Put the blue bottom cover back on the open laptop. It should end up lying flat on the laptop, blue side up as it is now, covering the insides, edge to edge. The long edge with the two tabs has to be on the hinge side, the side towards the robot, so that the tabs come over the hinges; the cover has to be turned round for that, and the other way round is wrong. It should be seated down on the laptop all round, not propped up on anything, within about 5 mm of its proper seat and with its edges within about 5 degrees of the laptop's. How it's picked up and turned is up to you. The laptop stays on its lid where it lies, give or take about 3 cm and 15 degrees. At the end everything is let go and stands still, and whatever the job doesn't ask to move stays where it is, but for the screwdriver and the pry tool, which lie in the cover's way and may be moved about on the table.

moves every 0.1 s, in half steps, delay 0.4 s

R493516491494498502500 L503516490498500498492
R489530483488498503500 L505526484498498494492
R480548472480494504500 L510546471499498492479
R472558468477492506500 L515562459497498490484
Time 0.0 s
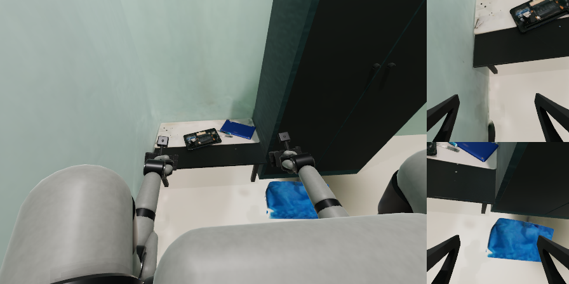C545 R579660387506569572598481509089e577603271 L438657378481568571597522504089e457602263

R476550474479494506500 L513556463495498490492
R478546478479496506500 L513552467495498490485
R472548478479494508500 L512552469499498488485
R468546477481494509500 L512548471499498488491e523512486
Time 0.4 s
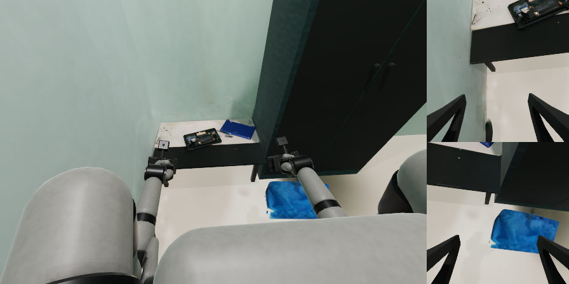C545 R577667382504576565598484513089e577603272 L440662375483569571598520504069e458603261

R472548474479494508500 L515556465495496490484e523512486
R470550474477494508500 L517560463495496490484
R474542478481494507500 L514552469499498490492
R477528486488496505500 L514546471499498490485
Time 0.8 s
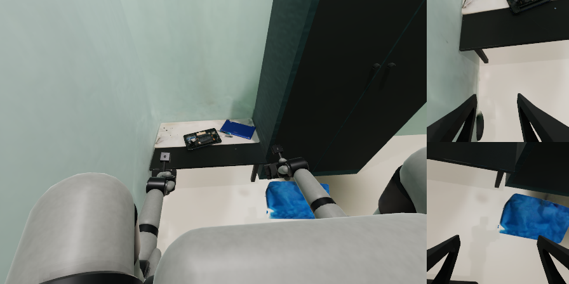C545 R573678377499584554598490519089e576601275 L442673367487572568599513505048e460605257

R486518493492496501500 L510540475497498492485
R490512495494496502500 L510534481499498492492
R490510497496498502500 L507526486500498494500
R492508499496498502500 L505520488500498494500
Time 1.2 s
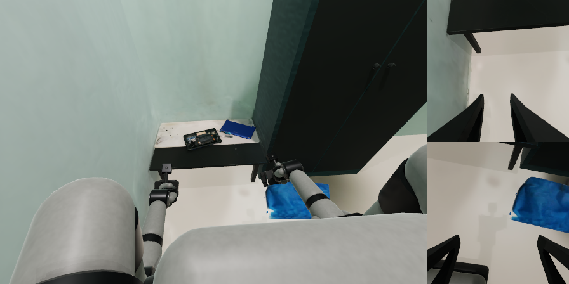C545 R568688371493591541597498522089e574599279 L445685360490575566600508506028e463607255

R492504501 L507516492500498494493
R496498506 L504512496500498496493
R497496508 L504510496
R498496506 L502510496500500496500
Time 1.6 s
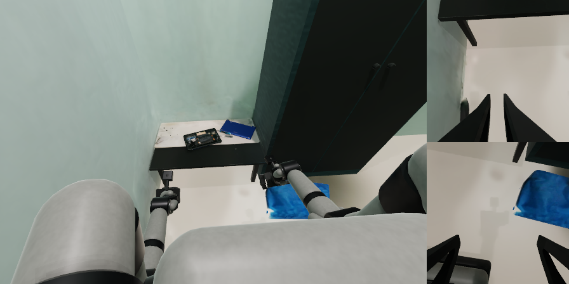C545 R567691369491593536597500524089e573598282 L446691355492576564600505506015e465607254

R498498504 L502510496
L502512496500498496500
L502504500
hold
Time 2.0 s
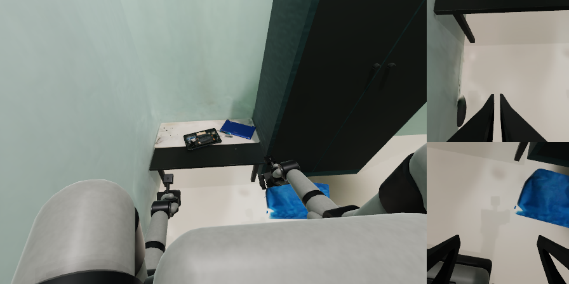C545 R566691369491593535597500524089e572598282 L447694353493577564600503507007e465607254

L500496506
L500496506
L499496508
L500496506
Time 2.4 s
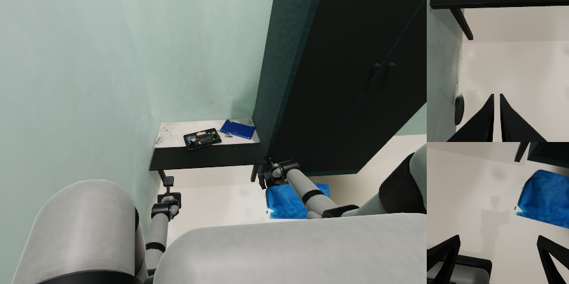C545 R566691369491593536597500524089e572598283 L448697352494577563600502507007e466607254

hold
hold
hold
B505501500
B510502500
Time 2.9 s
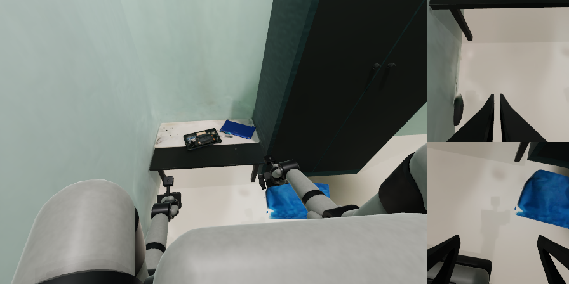C545 R566691369491593536597500524089e572598283 L448697352495577564600501507007e466608254

B515502500
B518503500
B519504500
B519504500
B519504499
B519504499
B519504500
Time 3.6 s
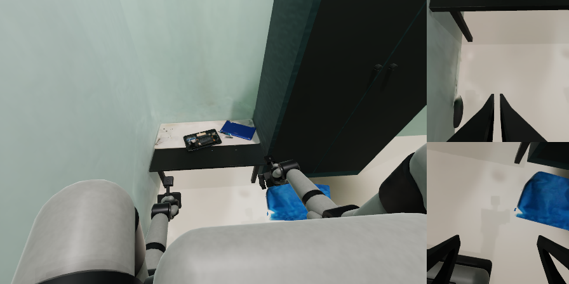C545 R566691369491593535597500524089e572598283 L448697352495577564600501507007e466608254

B519505500
B519505500
B519505500
B519504500
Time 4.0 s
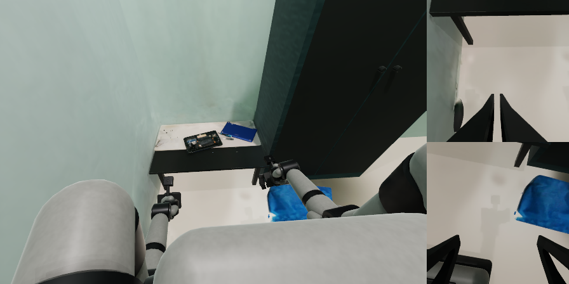C545 R566691369491593535597500524089e572598283 L448697352495577564600501507007e466608254

B519504500
B519504500
B519504500
B519504499
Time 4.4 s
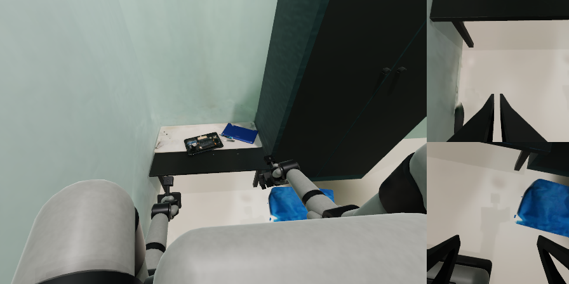C545 R566691369491593535597500524089e572598283 L448697352495577564600501507007e466608254

B519504499
B519504500
B519505500
B519505500
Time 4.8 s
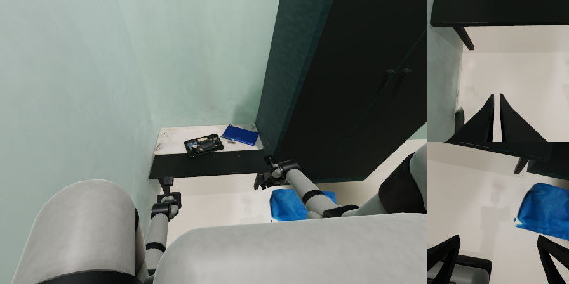C545 R566691369491593535597500524089e572598283 L448697352495577564600501507007e466608254

B519505500
B519504500
B519504500
B520504499
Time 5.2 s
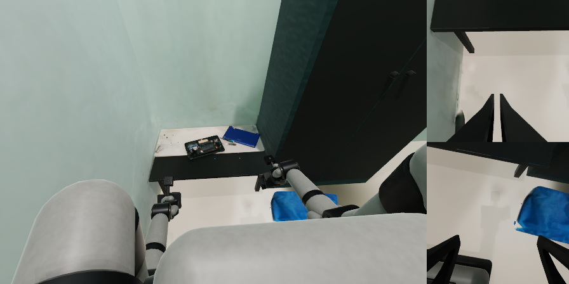C545 R566691369491593535597500524089e572598283 L448697352495577564600501507007e466608254

B520504499
B520504500
B519504500
B519505500
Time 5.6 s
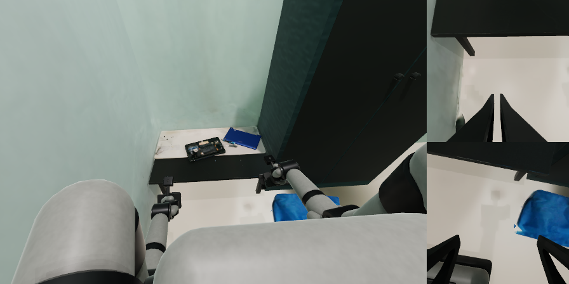C545 R566691369491593535597500524089e572598283 L448697352495577564600501507007e466608254

B519505500
B519505499
B519504499
B519504500
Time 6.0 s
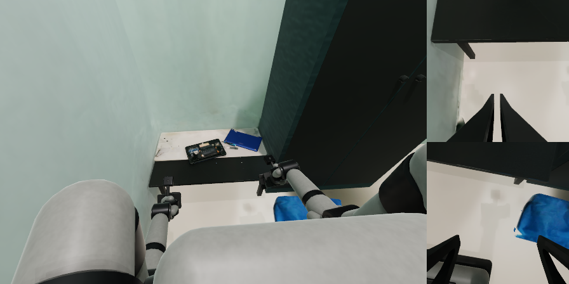C545 R566691369491593535597500524089e572598283 L448697352495577564600501507007e466608254

B519504500
B519504500
B519504499
B519504499
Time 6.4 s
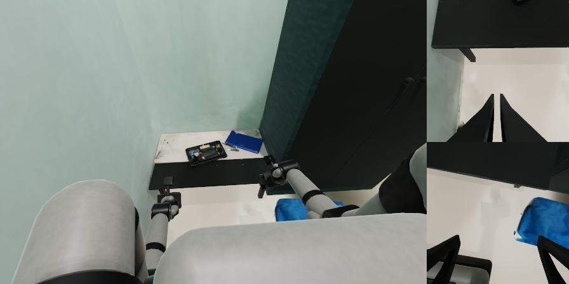C545 R566691369491593535597500524089e572598283 L448697352495577564600501507007e466608254

B519504500
B519505500
B519505499
B519505499
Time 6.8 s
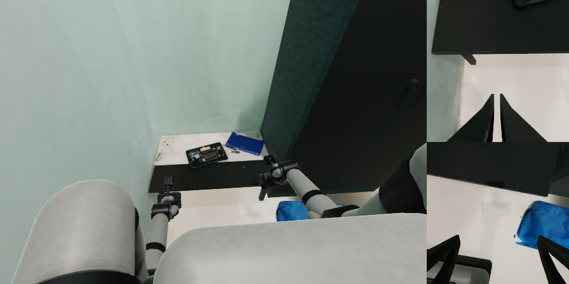C545 R566691369491593535597500524089e572598283 L448697352495577564600501507007e466608254

B519504500
B519504500
B519504499
B519504499
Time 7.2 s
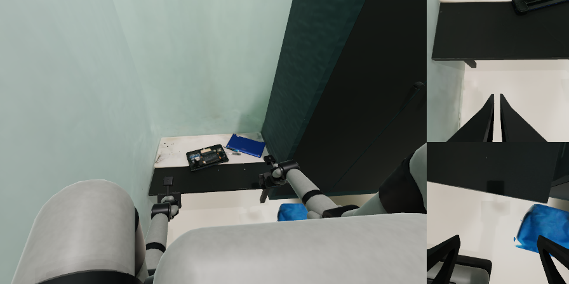C545 R566691369491593535597500524089e572598283 L448697352495577564600501507007e466608254

B519504499
B519504499
B519504499
B519505500
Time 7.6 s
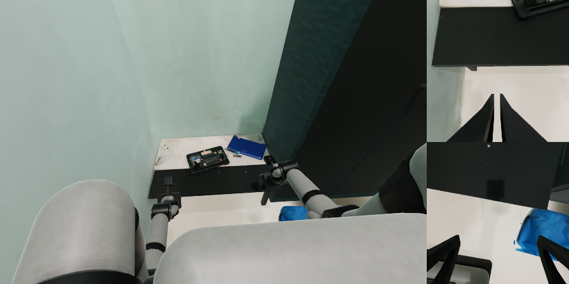C545 R566691369491593535597500524089e572598283 L448697352495577564600501507007e466608254

B519505500
B519505499
B519504499
B519504500
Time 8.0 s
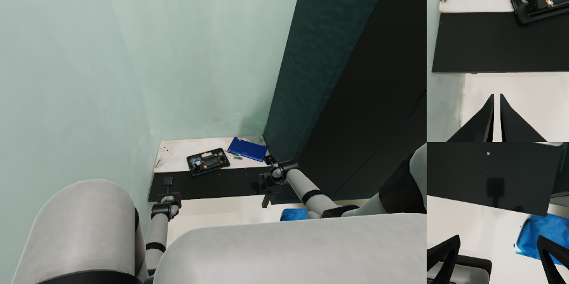C545 R566691369491593535597500524089e572598283 L448697352495577564600501507007e466608254

B519504500
B519504499
B519504499
B519504500
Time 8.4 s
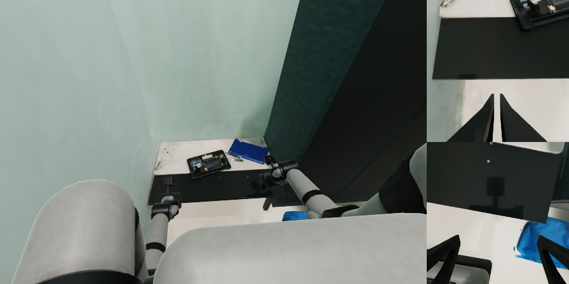C545 R566691369491593535597500524089e572598283 L448697352495577564600501507007e466608254

B519505500
B519505499
B520505499
B520504500
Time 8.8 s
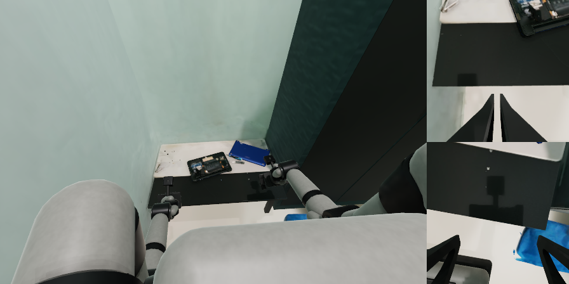C545 R566691369491593535597500524089e572598283 L448697352495577564600501507007e466608254

B520504500
B519504499
B519504499
B519504500
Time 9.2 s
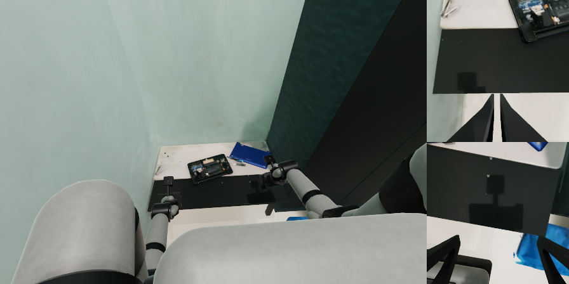C545 R566691369491593535597500524089e572598283 L448697352495577564600501507007e466608254

B519504500
B519505499
B519505499
B519505500
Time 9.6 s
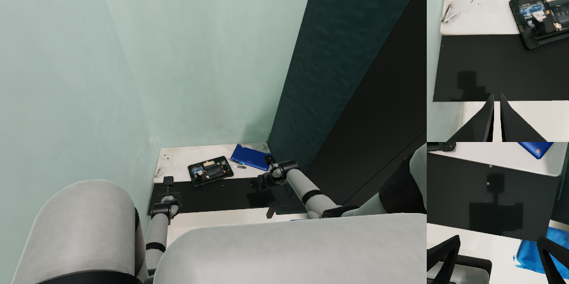C545 R566691369491593535597500524089e572598283 L448697352495577564600501507007e466608254

B519504500
B519504499
B519504499
B519504500
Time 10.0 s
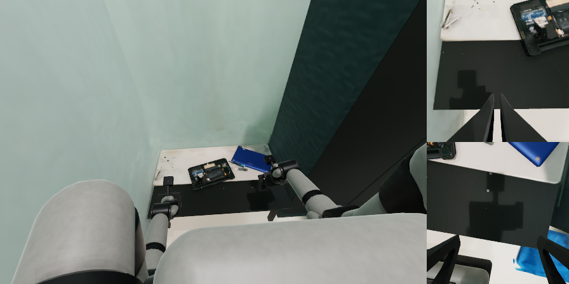C545 R566691369491593535597500524089e572598283 L448697352495577564600501507007e466608254

B519504499
B519504499
B519504500
B519505500
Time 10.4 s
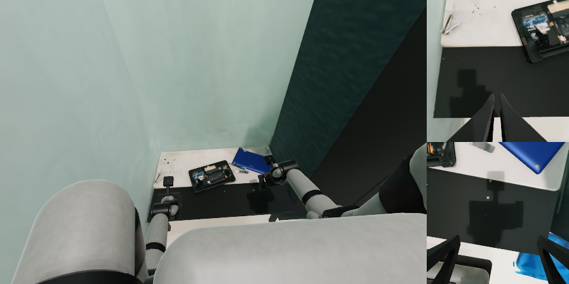C545 R566691369491593535597500524089e572598283 L448697352495577564600501507007e466608254

B519505499
B519505499
B519504500
B519504500
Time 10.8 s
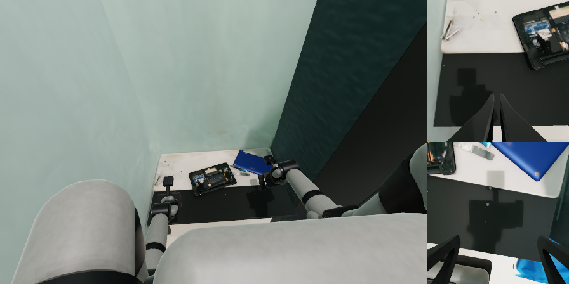C545 R566691369491593535597500524089e572598283 L448697352495577564600501507007e466608254

B519504499
B519504499
B519504500
B519504500
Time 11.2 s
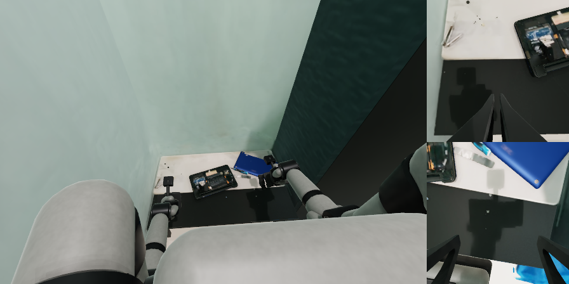C545 R566691369491593535597500524089e572598283 L448697352495577564600501507007e466608254

B519505499
B519505499
B519505499
B519504499
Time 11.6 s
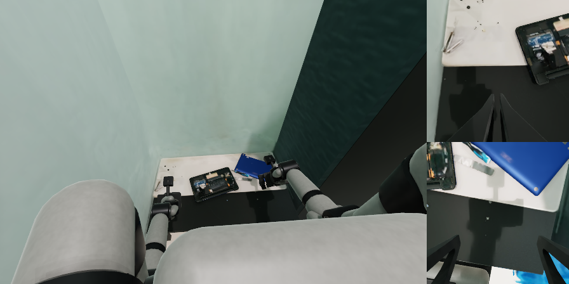C545 R566691369491593535597500524089e572598283 L448697352495577564600501507007e466608254

B519504500
B519504500
B519504499
B519504499
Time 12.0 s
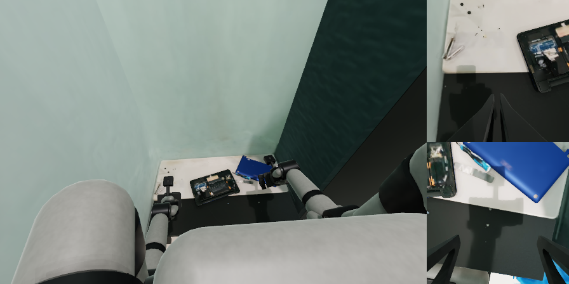C545 R566691369491593535597500524089e572598283 L448697352495577564600501507007e466608254

B519504500
B520505500
B519505499
B520505499
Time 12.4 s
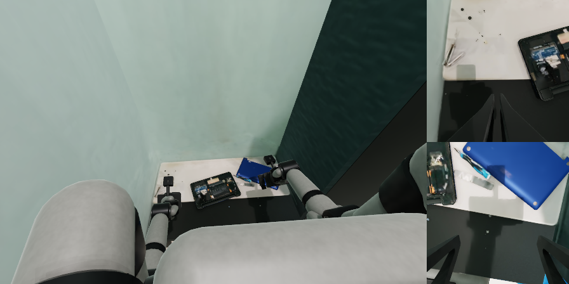C545 R566691369491593535597500524089e572598283 L448697352495577564600501507007e466608254

B519504500
B519504500
B519504499
B519504499
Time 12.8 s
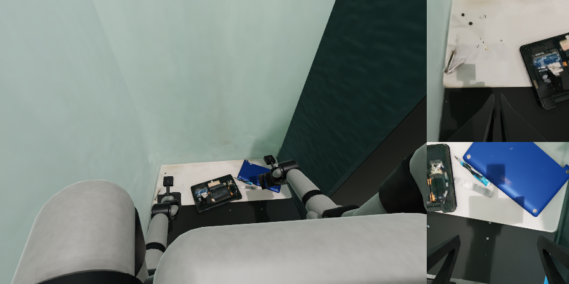C545 R566691369491593535597500524089e572598283 L448697352495577564600501507007e466608254

B519504499
B519504500
B519505500
B519505499
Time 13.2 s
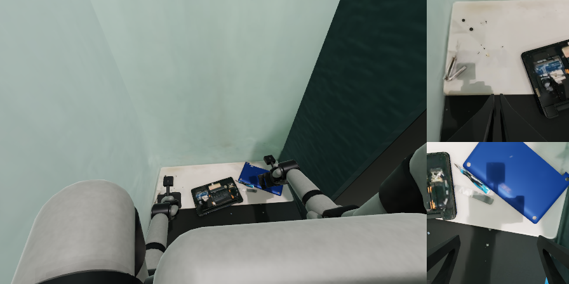C545 R566691369491593535597500524089e572598283 L448697352495577564600501507007e466608254

B519505499
B519504500
B519504500
B519504499
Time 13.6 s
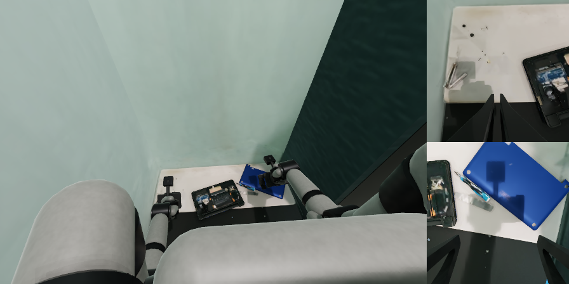C545 R566691369491593535597500524089e572598283 L448697352495577564600501507007e466608254

B519504499
B519504500
B519504500
B519505499
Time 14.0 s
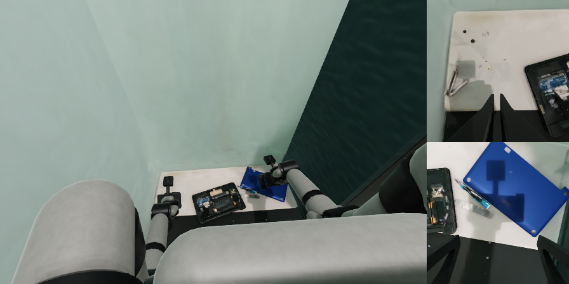C545 R566691369491593535597500524089e572598283 L448697352495577564600501507007e466608254

B520505499
B515504500
B510503500
B505502500
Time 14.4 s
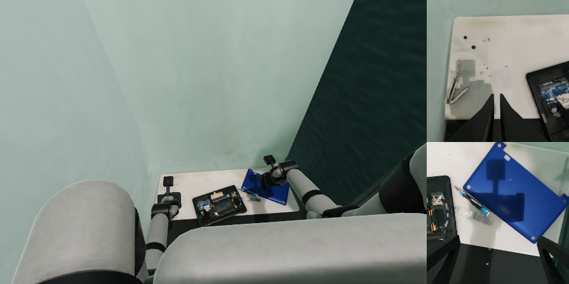C545 R566691369491593535597500524089e572598283 L448697352495577564600501507007e466608254

hold
hold
hold
R507514515500496502500
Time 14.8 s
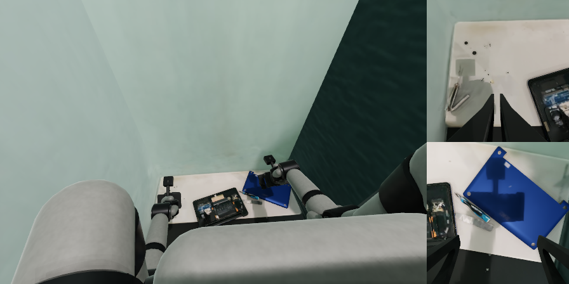C545 R566691369491593536597500524089e572597283 L448697352495577564600501507007e466608254

R516530527502494506500
R525534542502494506500
R511512539502494504500
R483512541507490509500
R479520535503492508500 L501512492
R511540515500494506500e479554507 L500506496
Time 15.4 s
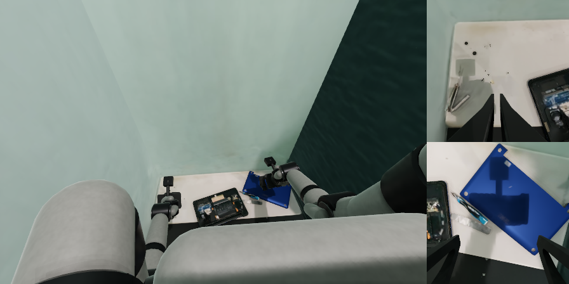C545 R570697371489593535596502527089e570593290 L448696352495577564600500508007e466608253

R517538513496498504500e483548513
R506536523504494504500 L502496502
R494532528500492506500 L504494500
R512532527506492504500 L504496496
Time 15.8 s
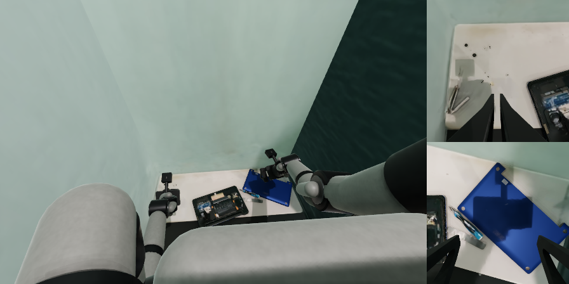C545 R569691379483591537595505532089e566586298 L448690353495577564600500508007e465608250

R514528525500496502500 L502496496
R517528515494498502500 L500492498
R516528521502496502500 L500490500
R514528525500496502500 L498490500
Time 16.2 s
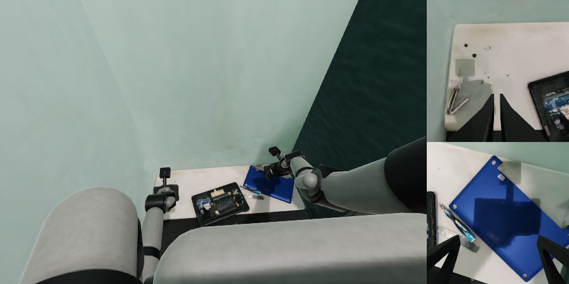C545 R571687382478591536593509535089e565584300 L448681353495576564600500508007e464608246

R523536516504496502500 L498492496
R517534513500496504500 L502490498
R515528515494496504500 L502490498
R516528521502496502500 L502492498
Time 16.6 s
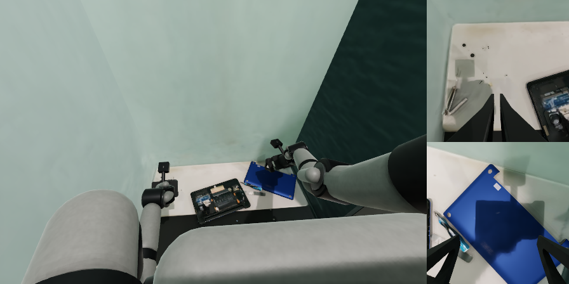C545 R573680387475590536592510537089e566581302 L448671353495577564600500507007e463608243

R514522525502496500500 L500494498
R513524511496498502500 L502492498
R515530511498498502500 L502490498
R515524517498496502500 L502490498
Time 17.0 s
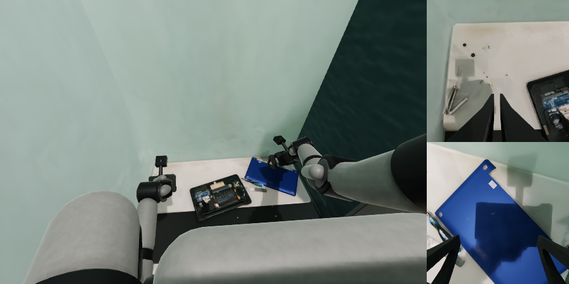C545 R575676389472589535591513539089e568579303 L448661353495577564600500508007e462608242

R515526515 L498490500
R515534513500498502500 L502492500
R513540513 L500492500
R514542507502502502500 L502488502
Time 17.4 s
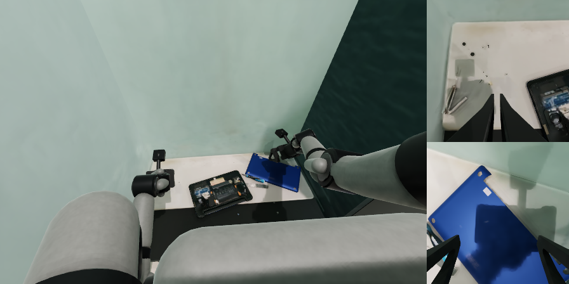C545 R576669393469589534590515541089e569576305 L448652353495577564600500508007e461608242

R512536507 L500490500
R508526507502502502500 L502490498
R508516507 L500488500
R508514505502502502500 L502488500
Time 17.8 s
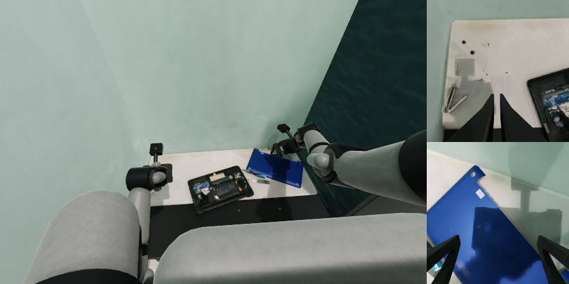C545 R578664395468588534589516543089e570573306 L448643352495577564600500508007e460607242

R506514504504502502500 L502488500
R506514502504504504500 L500492500
R506516500504504502500 L500496498
R506512500 L500496500
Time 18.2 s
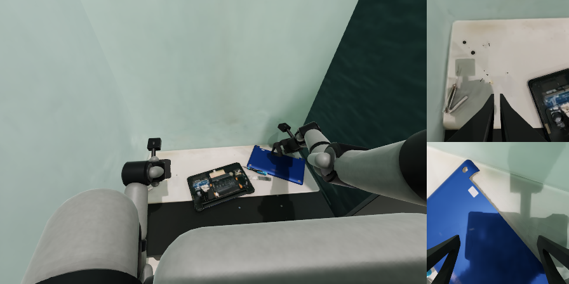C545 R578663396467588535589516543089e570573306 L448637352495577563600500507007e460607244

R506508500
R506506500
R506506500
R506504500
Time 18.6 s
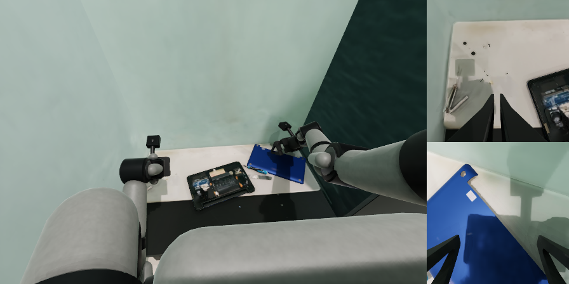C545 R578662397466587537589517542089e570573306 L448635352495577564600500507007e460607245

R506504498
R506502498
R506502498
R504502500
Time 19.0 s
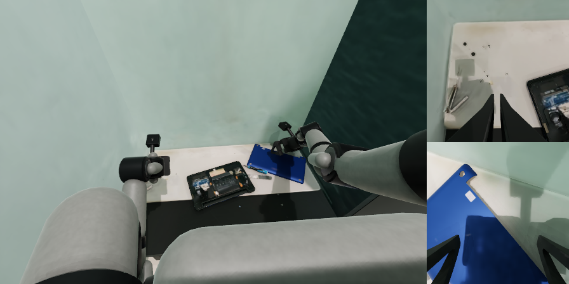C545 R578662397466586538589516542089e570573306 L448634352495577564600500507007e460607245

hold
hold
hold
R500508496
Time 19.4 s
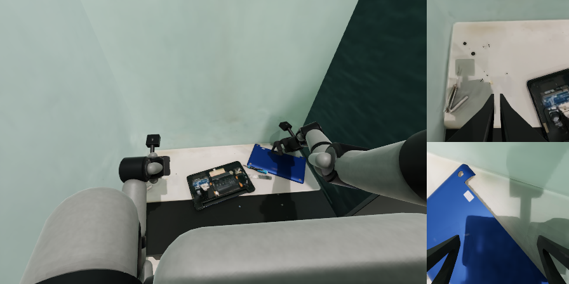C545 R579662397467586538589516542089e570574306 L448634352495577564600500507007e460607245

R498512494
R497520488
R495526488500502502500
R493520483
R489514483498500504500
R484516471494502504500e488526475
R481522462492504503500e484528471 Le500488496
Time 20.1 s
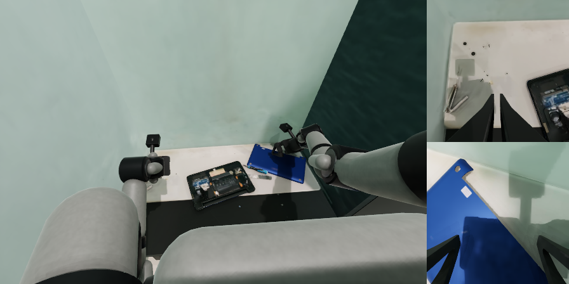C545 R580664396467586538590516541089e570575305 L448634352495577564600500507007e460607245

R487508459492508499500
R486508453490510497500 L498506498
R478512446490512499500 L498506498
R476514442488512499500 L500504500
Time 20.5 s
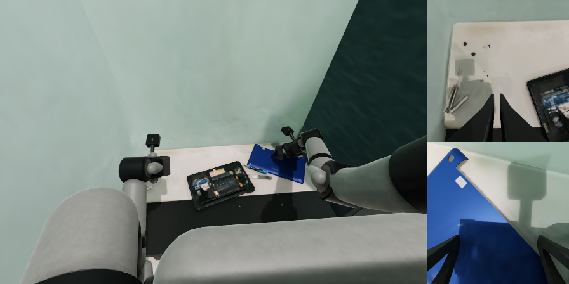C545 R581667393468586539591517537089e569584300 L448634352495577564600500507007e460608245

R475514438486508505500
R473510440485504509500
R474508442485502509500
R476506446487500509500
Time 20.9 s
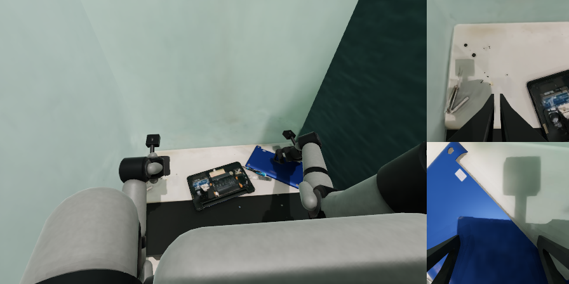C545 R581667386474589538595516528089e564594291 L448634353495577564600500508007e460607245

R481504464491498507500
R488504469492498505500
R488500473492498505500
R486504471492500505500
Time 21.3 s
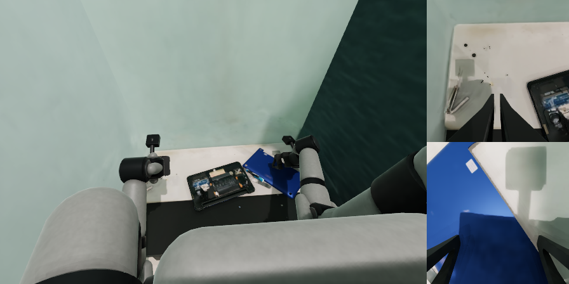C545 R576667376471590532595522523089e562599284 L448634353495577564600500508007e460607245

R486504475494500504500
R486504479496498504500
R486504479494498504500
R485502481494498504500
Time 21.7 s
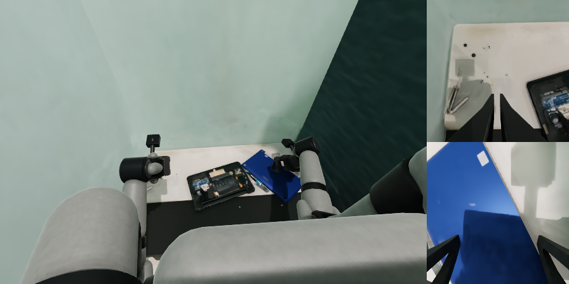C545 R574667371467590528594527522089e563601280 L448634353495577564600500508007e460607245

R485502481496498506500
R487504481496498504500
R489504485
R491502491
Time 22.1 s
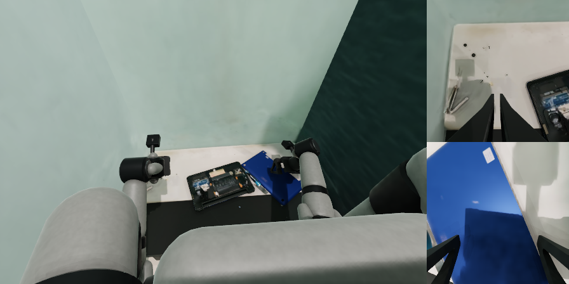C545 R573667368466590526593529521089e563602279 L448634353495577564600500508007e460607245

R490502493
R490504493
R490504493
R492502495
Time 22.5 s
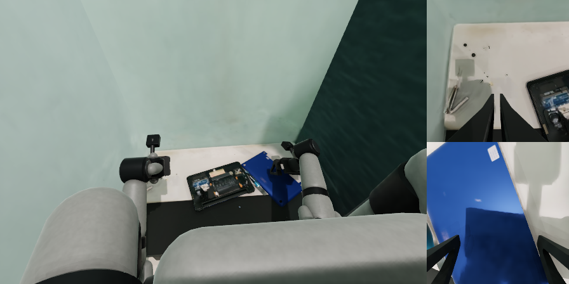C545 R572667366465590525593530521089e564603277 L448634353495577564600500508007e460607245

R494502496
R494502496
R494500494498496506500
R495498490495494510500
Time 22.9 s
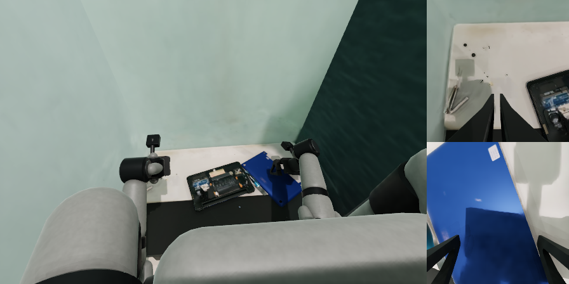C545 R572667366466590525593530521089e564603277 L448634353495577564600500508007e460607245

R493498483495488516500
R491496481494486522500
R495490484490482519500
R495484486487482515500
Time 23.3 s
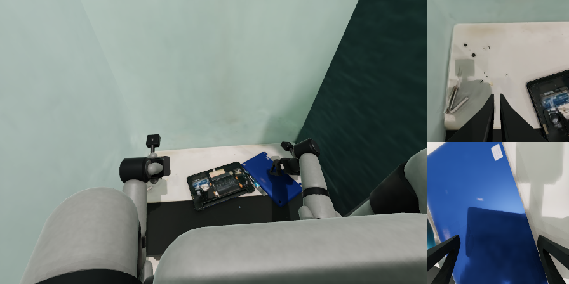C545 R572667366463590524592532523089e565603277 L448634353495577564600500508007e460607245

R494478494489488509500
R500470502494494504500e545478513
R497458508496496504500e549474514
R497450510496496502500
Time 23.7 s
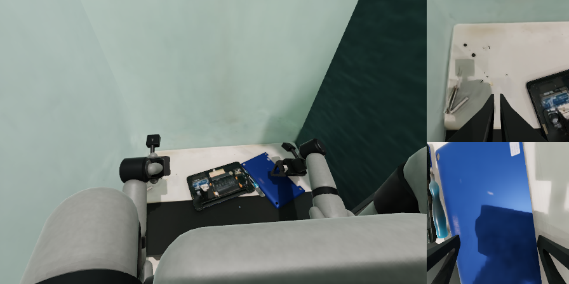C545 R570665362451586514585544530089e571601278 L448634353495577564600500508007e460607245

R503444514496496502500
R493442514496494504500
R487444511494494504500e544456527
R483446509494494504500e546452530
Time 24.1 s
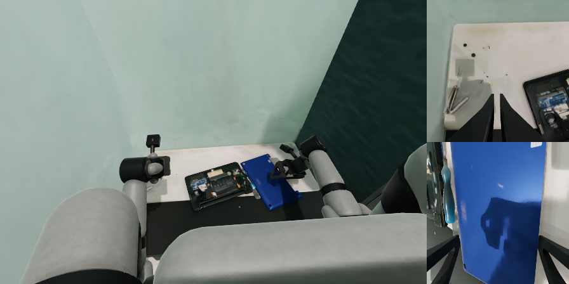C545 R568663358445584503581551529089e579598279 L448634353495577564600500508007e460607245

R493458512496496500500
R499472512
R494482506500498498500
R490484505500496500500e513480511
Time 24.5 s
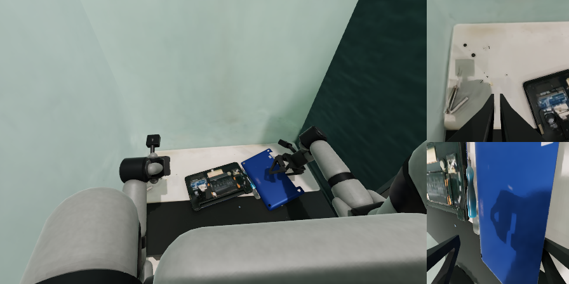C545 R563655357441581495577557528090e586593282 L448634353495577564600500508007e460607245

R493484508
R503480514
R501482512502500498500
R495484510
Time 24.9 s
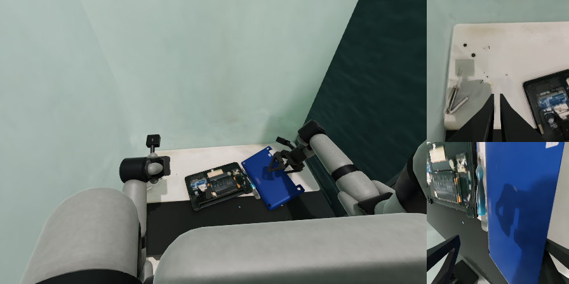C545 R561651356441580491576559528090e589589285 L448634353495577564600500508007e460607245

R497484512
R501486512e509484509
R501488512e509484509
R509488515504498496500
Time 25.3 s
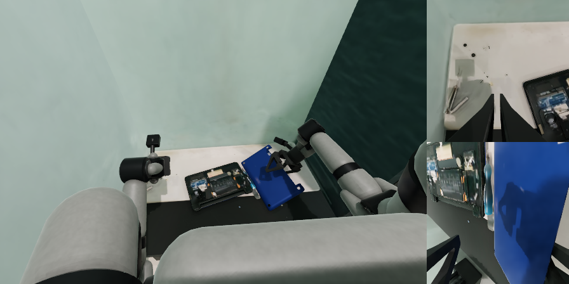C545 R559650355440580490575560528090e590588286 L448634353495577564600500508007e460607245

R511490515504500496500
R507488515504500496500
R505490512
R503492508
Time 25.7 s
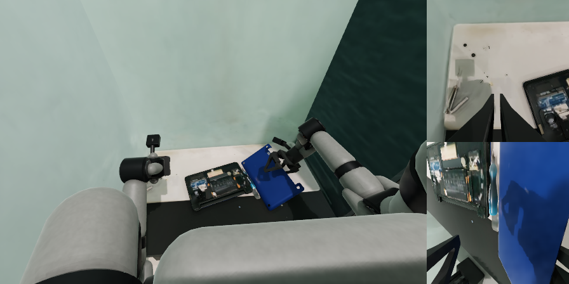C545 R558650355439579489574561527090e591587286 L448634353495577564600500508007e460607245

R502494504
hold
hold
hold
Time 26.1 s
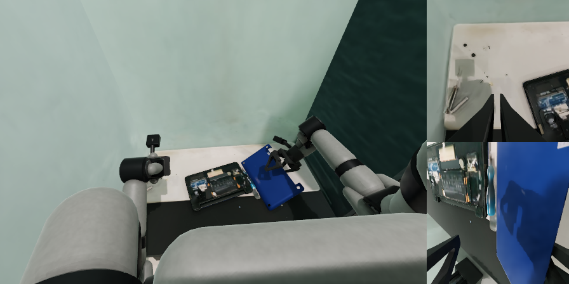C545 R558649356441580490575560528090e591586287 L448634353495577564600500508007e460607245

hold
R492500497500500500460
R482504495500500500460
R477506490500502502460
R475506490500502502460
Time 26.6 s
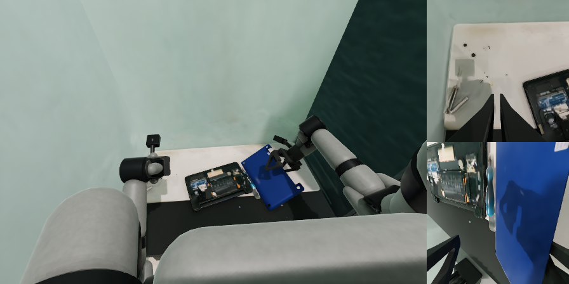C545 R559649356441580490576559528090e591586287 L448634353495577564600500508007e460607245

R481508489498502502461
R490504493498502500477
hold
R496500498
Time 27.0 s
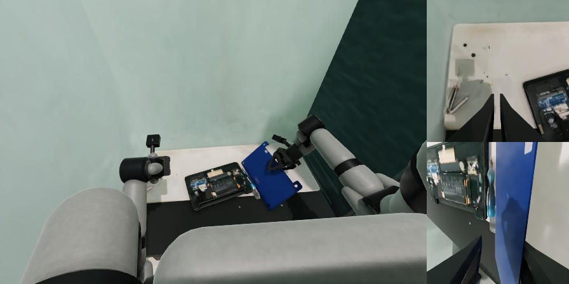C545 R557649356442581491576558529031e591586287 L448634353495577564600500508007e460607245

hold
hold
hold
hold
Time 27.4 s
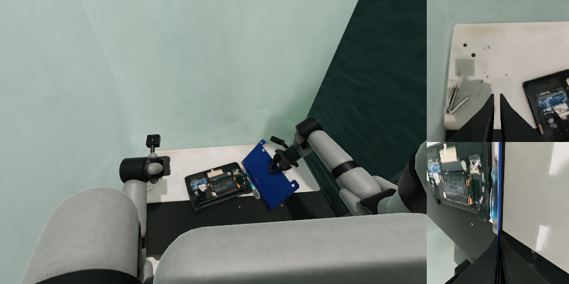C545 R555649355441580491576559528001e590588286 L448634353495577564600500508007e460607245

R504490502
R510480503500500502499
R514462505500500506499
R514448505497500508499
R508446507497500508499
R507452511
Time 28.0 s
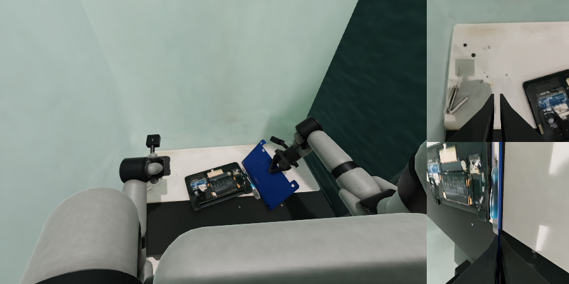C545 R555649355441580491576559528001e590587286 L448634353495577564600500508007e460607245

R508476503
R508494499
R506498498
R504498498
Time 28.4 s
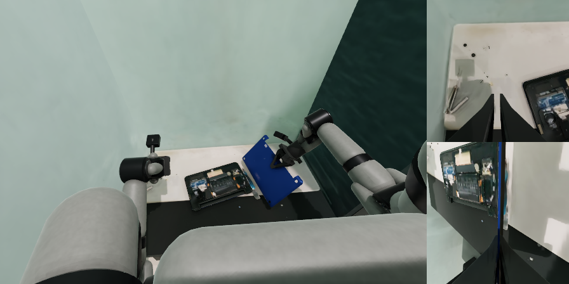C545 R556641356437577490573563526001e595583287 L448634353495577564600500508007e460607245

R504498500
R504498498
R502496500
R502494502
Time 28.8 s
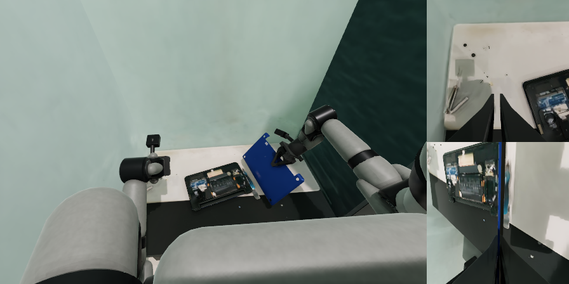C545 R557640356437577490573563527001e596581288 L448634353495577564600500508007e460607245

R500496502
R500496502
hold
hold
hold
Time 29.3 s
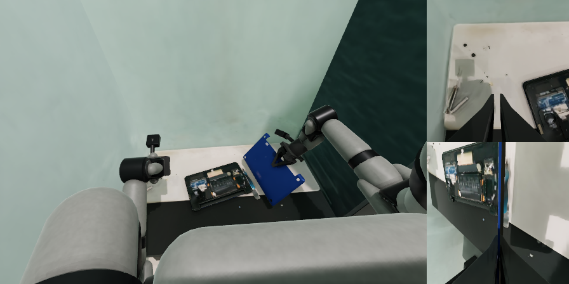C545 R557640356437577490573563526001e597580288 L448634353495577564600500508007e460607245

hold
R490492501500506500499
R480486502500514500499
R467478506500524498499
R463474507500532496499
R448472504500536498499
R434474497498540500499e584370506
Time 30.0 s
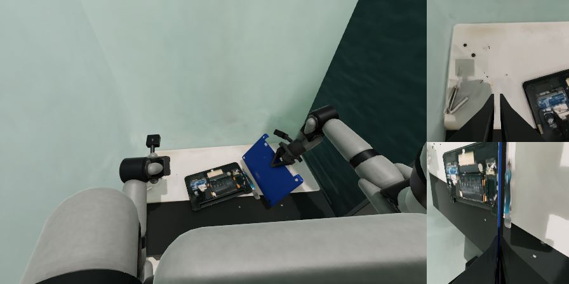C545 R555639355437577491574563524001e597580288 L448634353495577564600500508007e460607245

R442470496494542498499e598302530 L498496496e500504502
R483462507495550488499e575286540 L498494500e498512506
R510452533501560482499e535304537
R496452528501556484499e502334530
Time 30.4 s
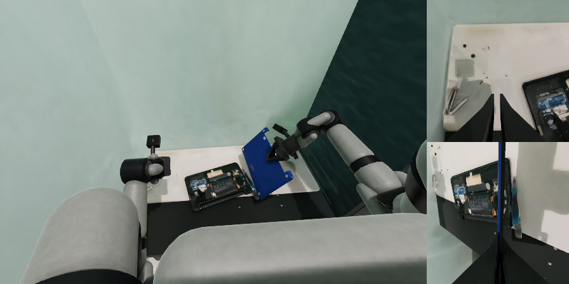C545 R546635358437577503577562514001e597580287 L448636353495576564600500508007e460608245

R480458521503548488499e484384521
R464456529514536499499
R464464525512518503499
R474482496496504500499
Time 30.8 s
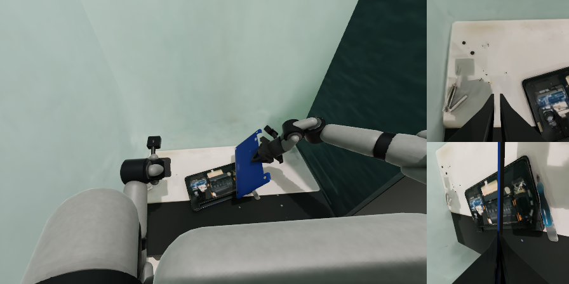C545 R535631355440579515579561491001e606553292 L448636352495577563600500507007e460607244

R475496492496516500499e479476512 Le503436486
R458500493500528502499e477484510 L502504496e505426484
R445510480503528508499e480508502 L500500496e507442488
R442516475505528512499e484530495 Le506460494
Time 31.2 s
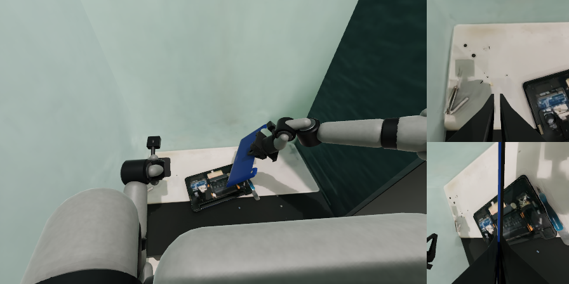C545 R532627360447579532577560478001e604542294 L448636353495576564600500508007e460607244

R450522476509526515499 L504502500
R452528478513524517499 L506510500
R453534480515526517499 L502514500
R450534478515526517499e480584474 L502514498
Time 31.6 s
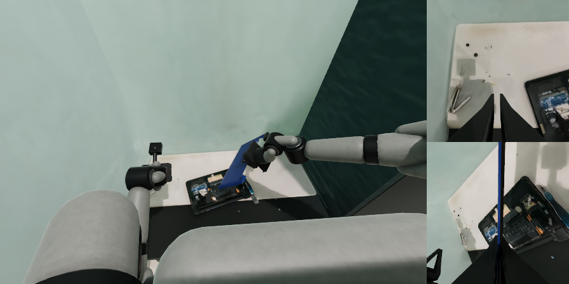C545 R527638359453577543570562465001e601552295 L447644352494577564600501508007e460608242

R448530478515524517499e474588468 L502506500
R448530478513526517499
R451528482515526517499
R449524490517526517499
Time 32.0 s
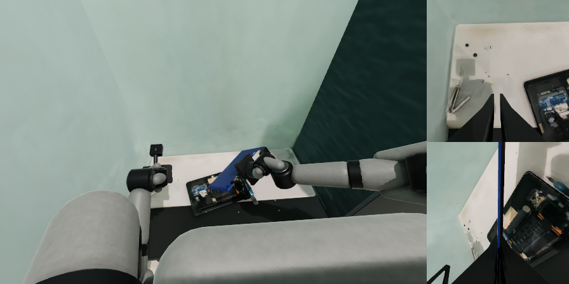C545 R521646356457569559556571458001e599564292 L447646352494577564600501508007e460608242

R455526491517528515499
R455524485513526515499e444578450
R463512487509516513499e461556457
R473510490507514511499
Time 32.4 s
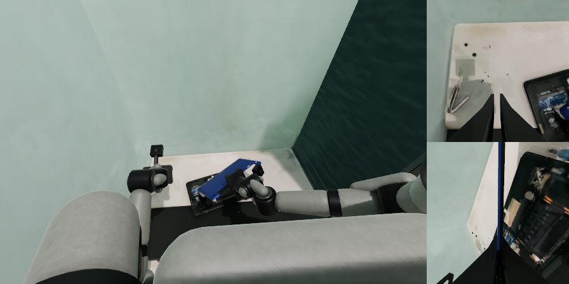C545 R512654352463559572540580455001e592580286 L448647352495577564600501508007e460608242

R478506498512514507499
R478504500512514507499
R476502496508510507499
R482500499508508507499
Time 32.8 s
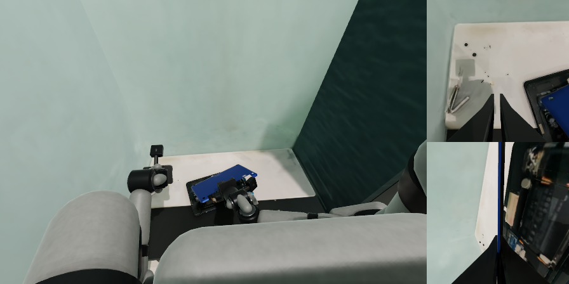C545 R506660349471552580527585454001e583592278 L448647352495577564600501508007e460608242

R486496503508508507499e476522472
R488498503508508505499e474522470
R483504493506508504499
R481504492504506504499
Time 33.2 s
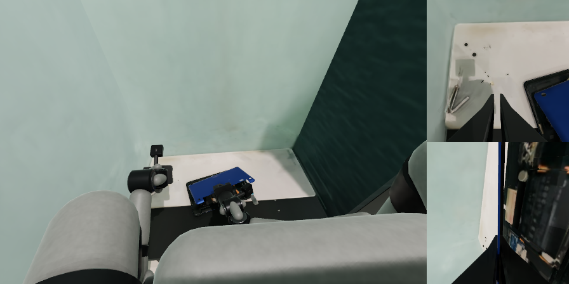C545 R503662348475548584521588456001e578597275 L448647352495577564600501508007e460608242

R486494499506504504499
R495488508506502502499
R499488508
R498488506
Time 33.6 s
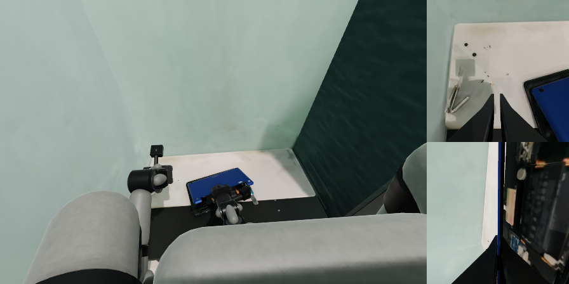C545 R502664348479545587516589458001e574600271 L448647352495577564600501508007e460608242

R498490506
R500490506
R498490506
R498492502
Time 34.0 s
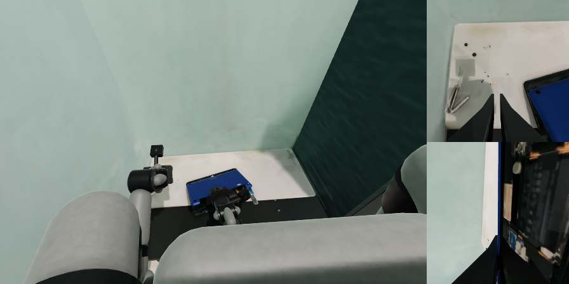C545 R501665347479544587515589458001e572601270 L448647352495577564600501508007e460608242

R498494502
hold
hold
hold
hold
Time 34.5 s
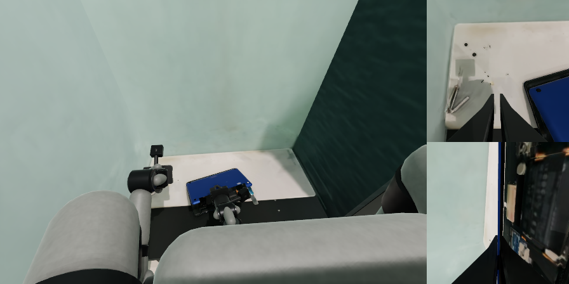C545 R501664348479543588515590459001e572601270 L448647352495577564600501508007e460608242

R500502502504502502499
R500508504506502502499
R498514502506502502499
R494518498506500502499
R492514499506500502499
R494510500
R492506497502498502499
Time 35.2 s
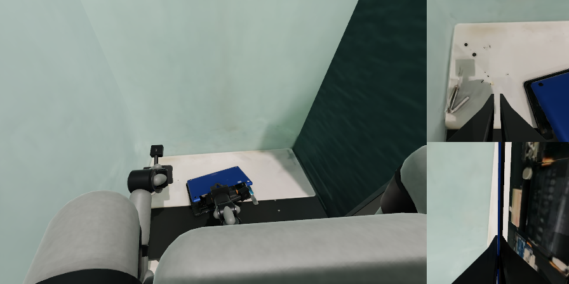C545 R501664350481539590513592463001e571602269 L448647352495577564600501508007e460608242

R494506498
R496506498
R496504496
R496500498
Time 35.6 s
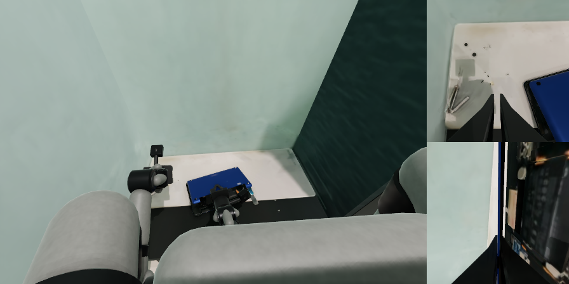C545 R501666350481535592512593466001e569603268 L448647352495577564600501508007e460608242

R496500498
R496500498
R496500498
hold
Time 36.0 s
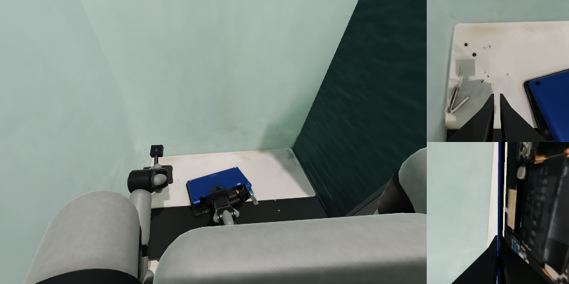C545 R501667350481535592512594467001e568603268 L448647352495577564600501508007e460608242

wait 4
R500502496
R500506496
R500506496
R500504498
R500500498500500500514
R500498498500500500513
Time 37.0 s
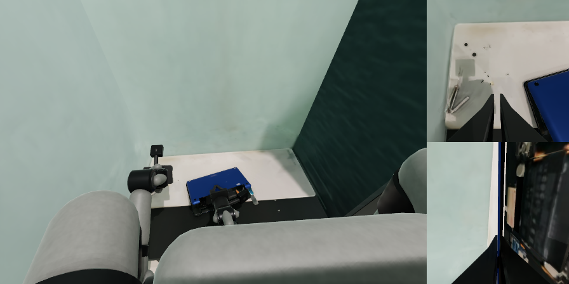C545 R500667350480535592512594467001e568603268 L448647352495577564600501508007e460608242

R503498492500500500528
R507500485500500500519
R510500475500500500528
R516502469500502498519
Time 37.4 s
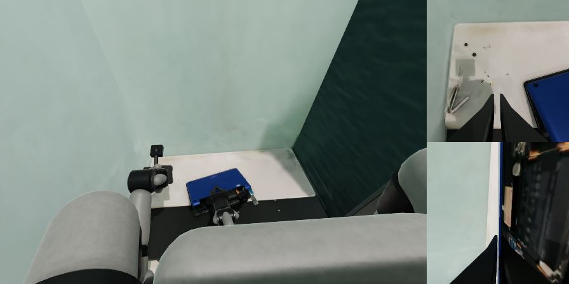C545 R500668349480535592512594467008e568603267 L448647352495577564600501508007e460608242

R519504461500500498529
R517502459500500498520
R519502457500500498514
R519502457500500498505
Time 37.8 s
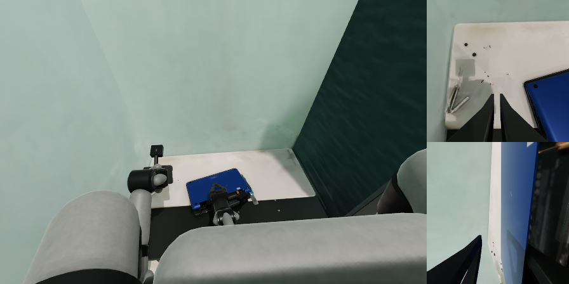C545 R501667348480535592510594467043e569604266 L448647352495577564600501508007e460608242

R519498459
R523496464e524498470
R526480478e532494476
R531472484
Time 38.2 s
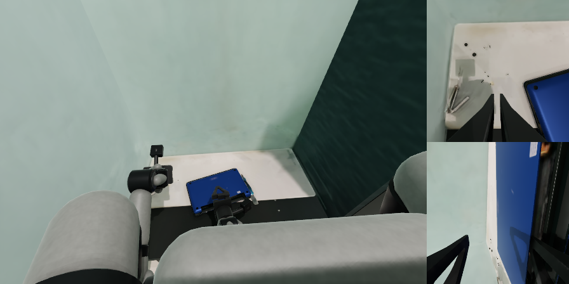C545 R503668340481535592510594467070e573604261 L448647352495577564600501508007e460608242

R542454499
R545438511
R541438515
R539448513
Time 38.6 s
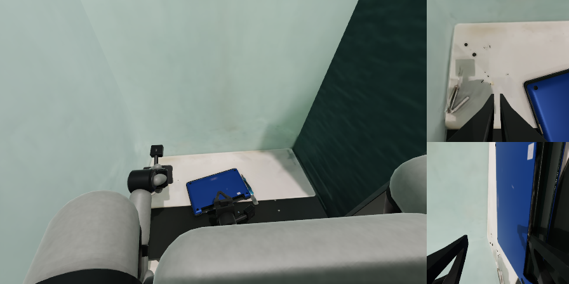C545 R506665334480534592509594467071e578604257 L448647352495577564600501508007e460608242

R526476504
R512494499
R506504496
R506504494
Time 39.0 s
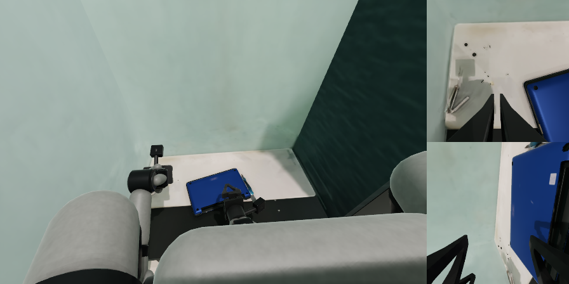C545 R513653336480534592509594467071e586600258 L448647352495577564600501508007e460608242

R506504494
R506504496
R504502498
hold
hold
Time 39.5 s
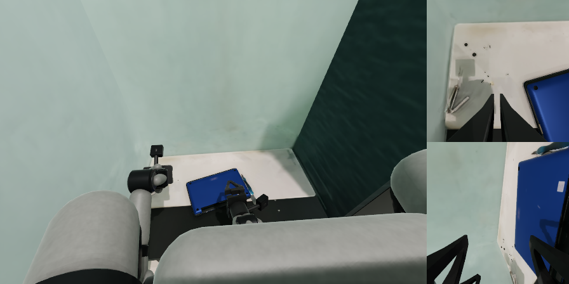C545 R515651337480534592510594467071e589598259 L448647352495577564600501508007e460608242

hold
hold
hold
hold
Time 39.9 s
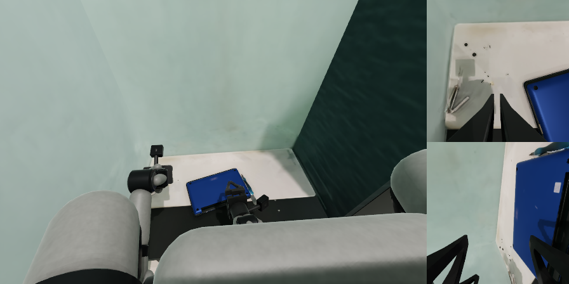C545 R515651337481535592510594467071e589598259 L448647352495577564600501508007e460608242

hold
hold
hold
hold
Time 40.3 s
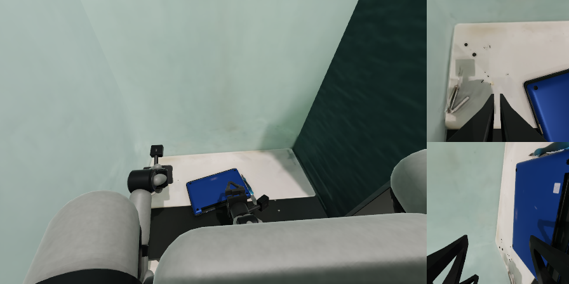C545 R515651337481535592510594467071e589598259 L448647352495577564600501508007e460608242

hold
hold
hold
hold
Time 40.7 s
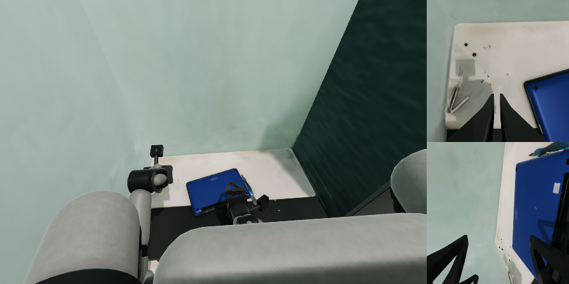C545 R515651337481535592510594467071e589598259 L448647352495577564600501508007e460608242

done
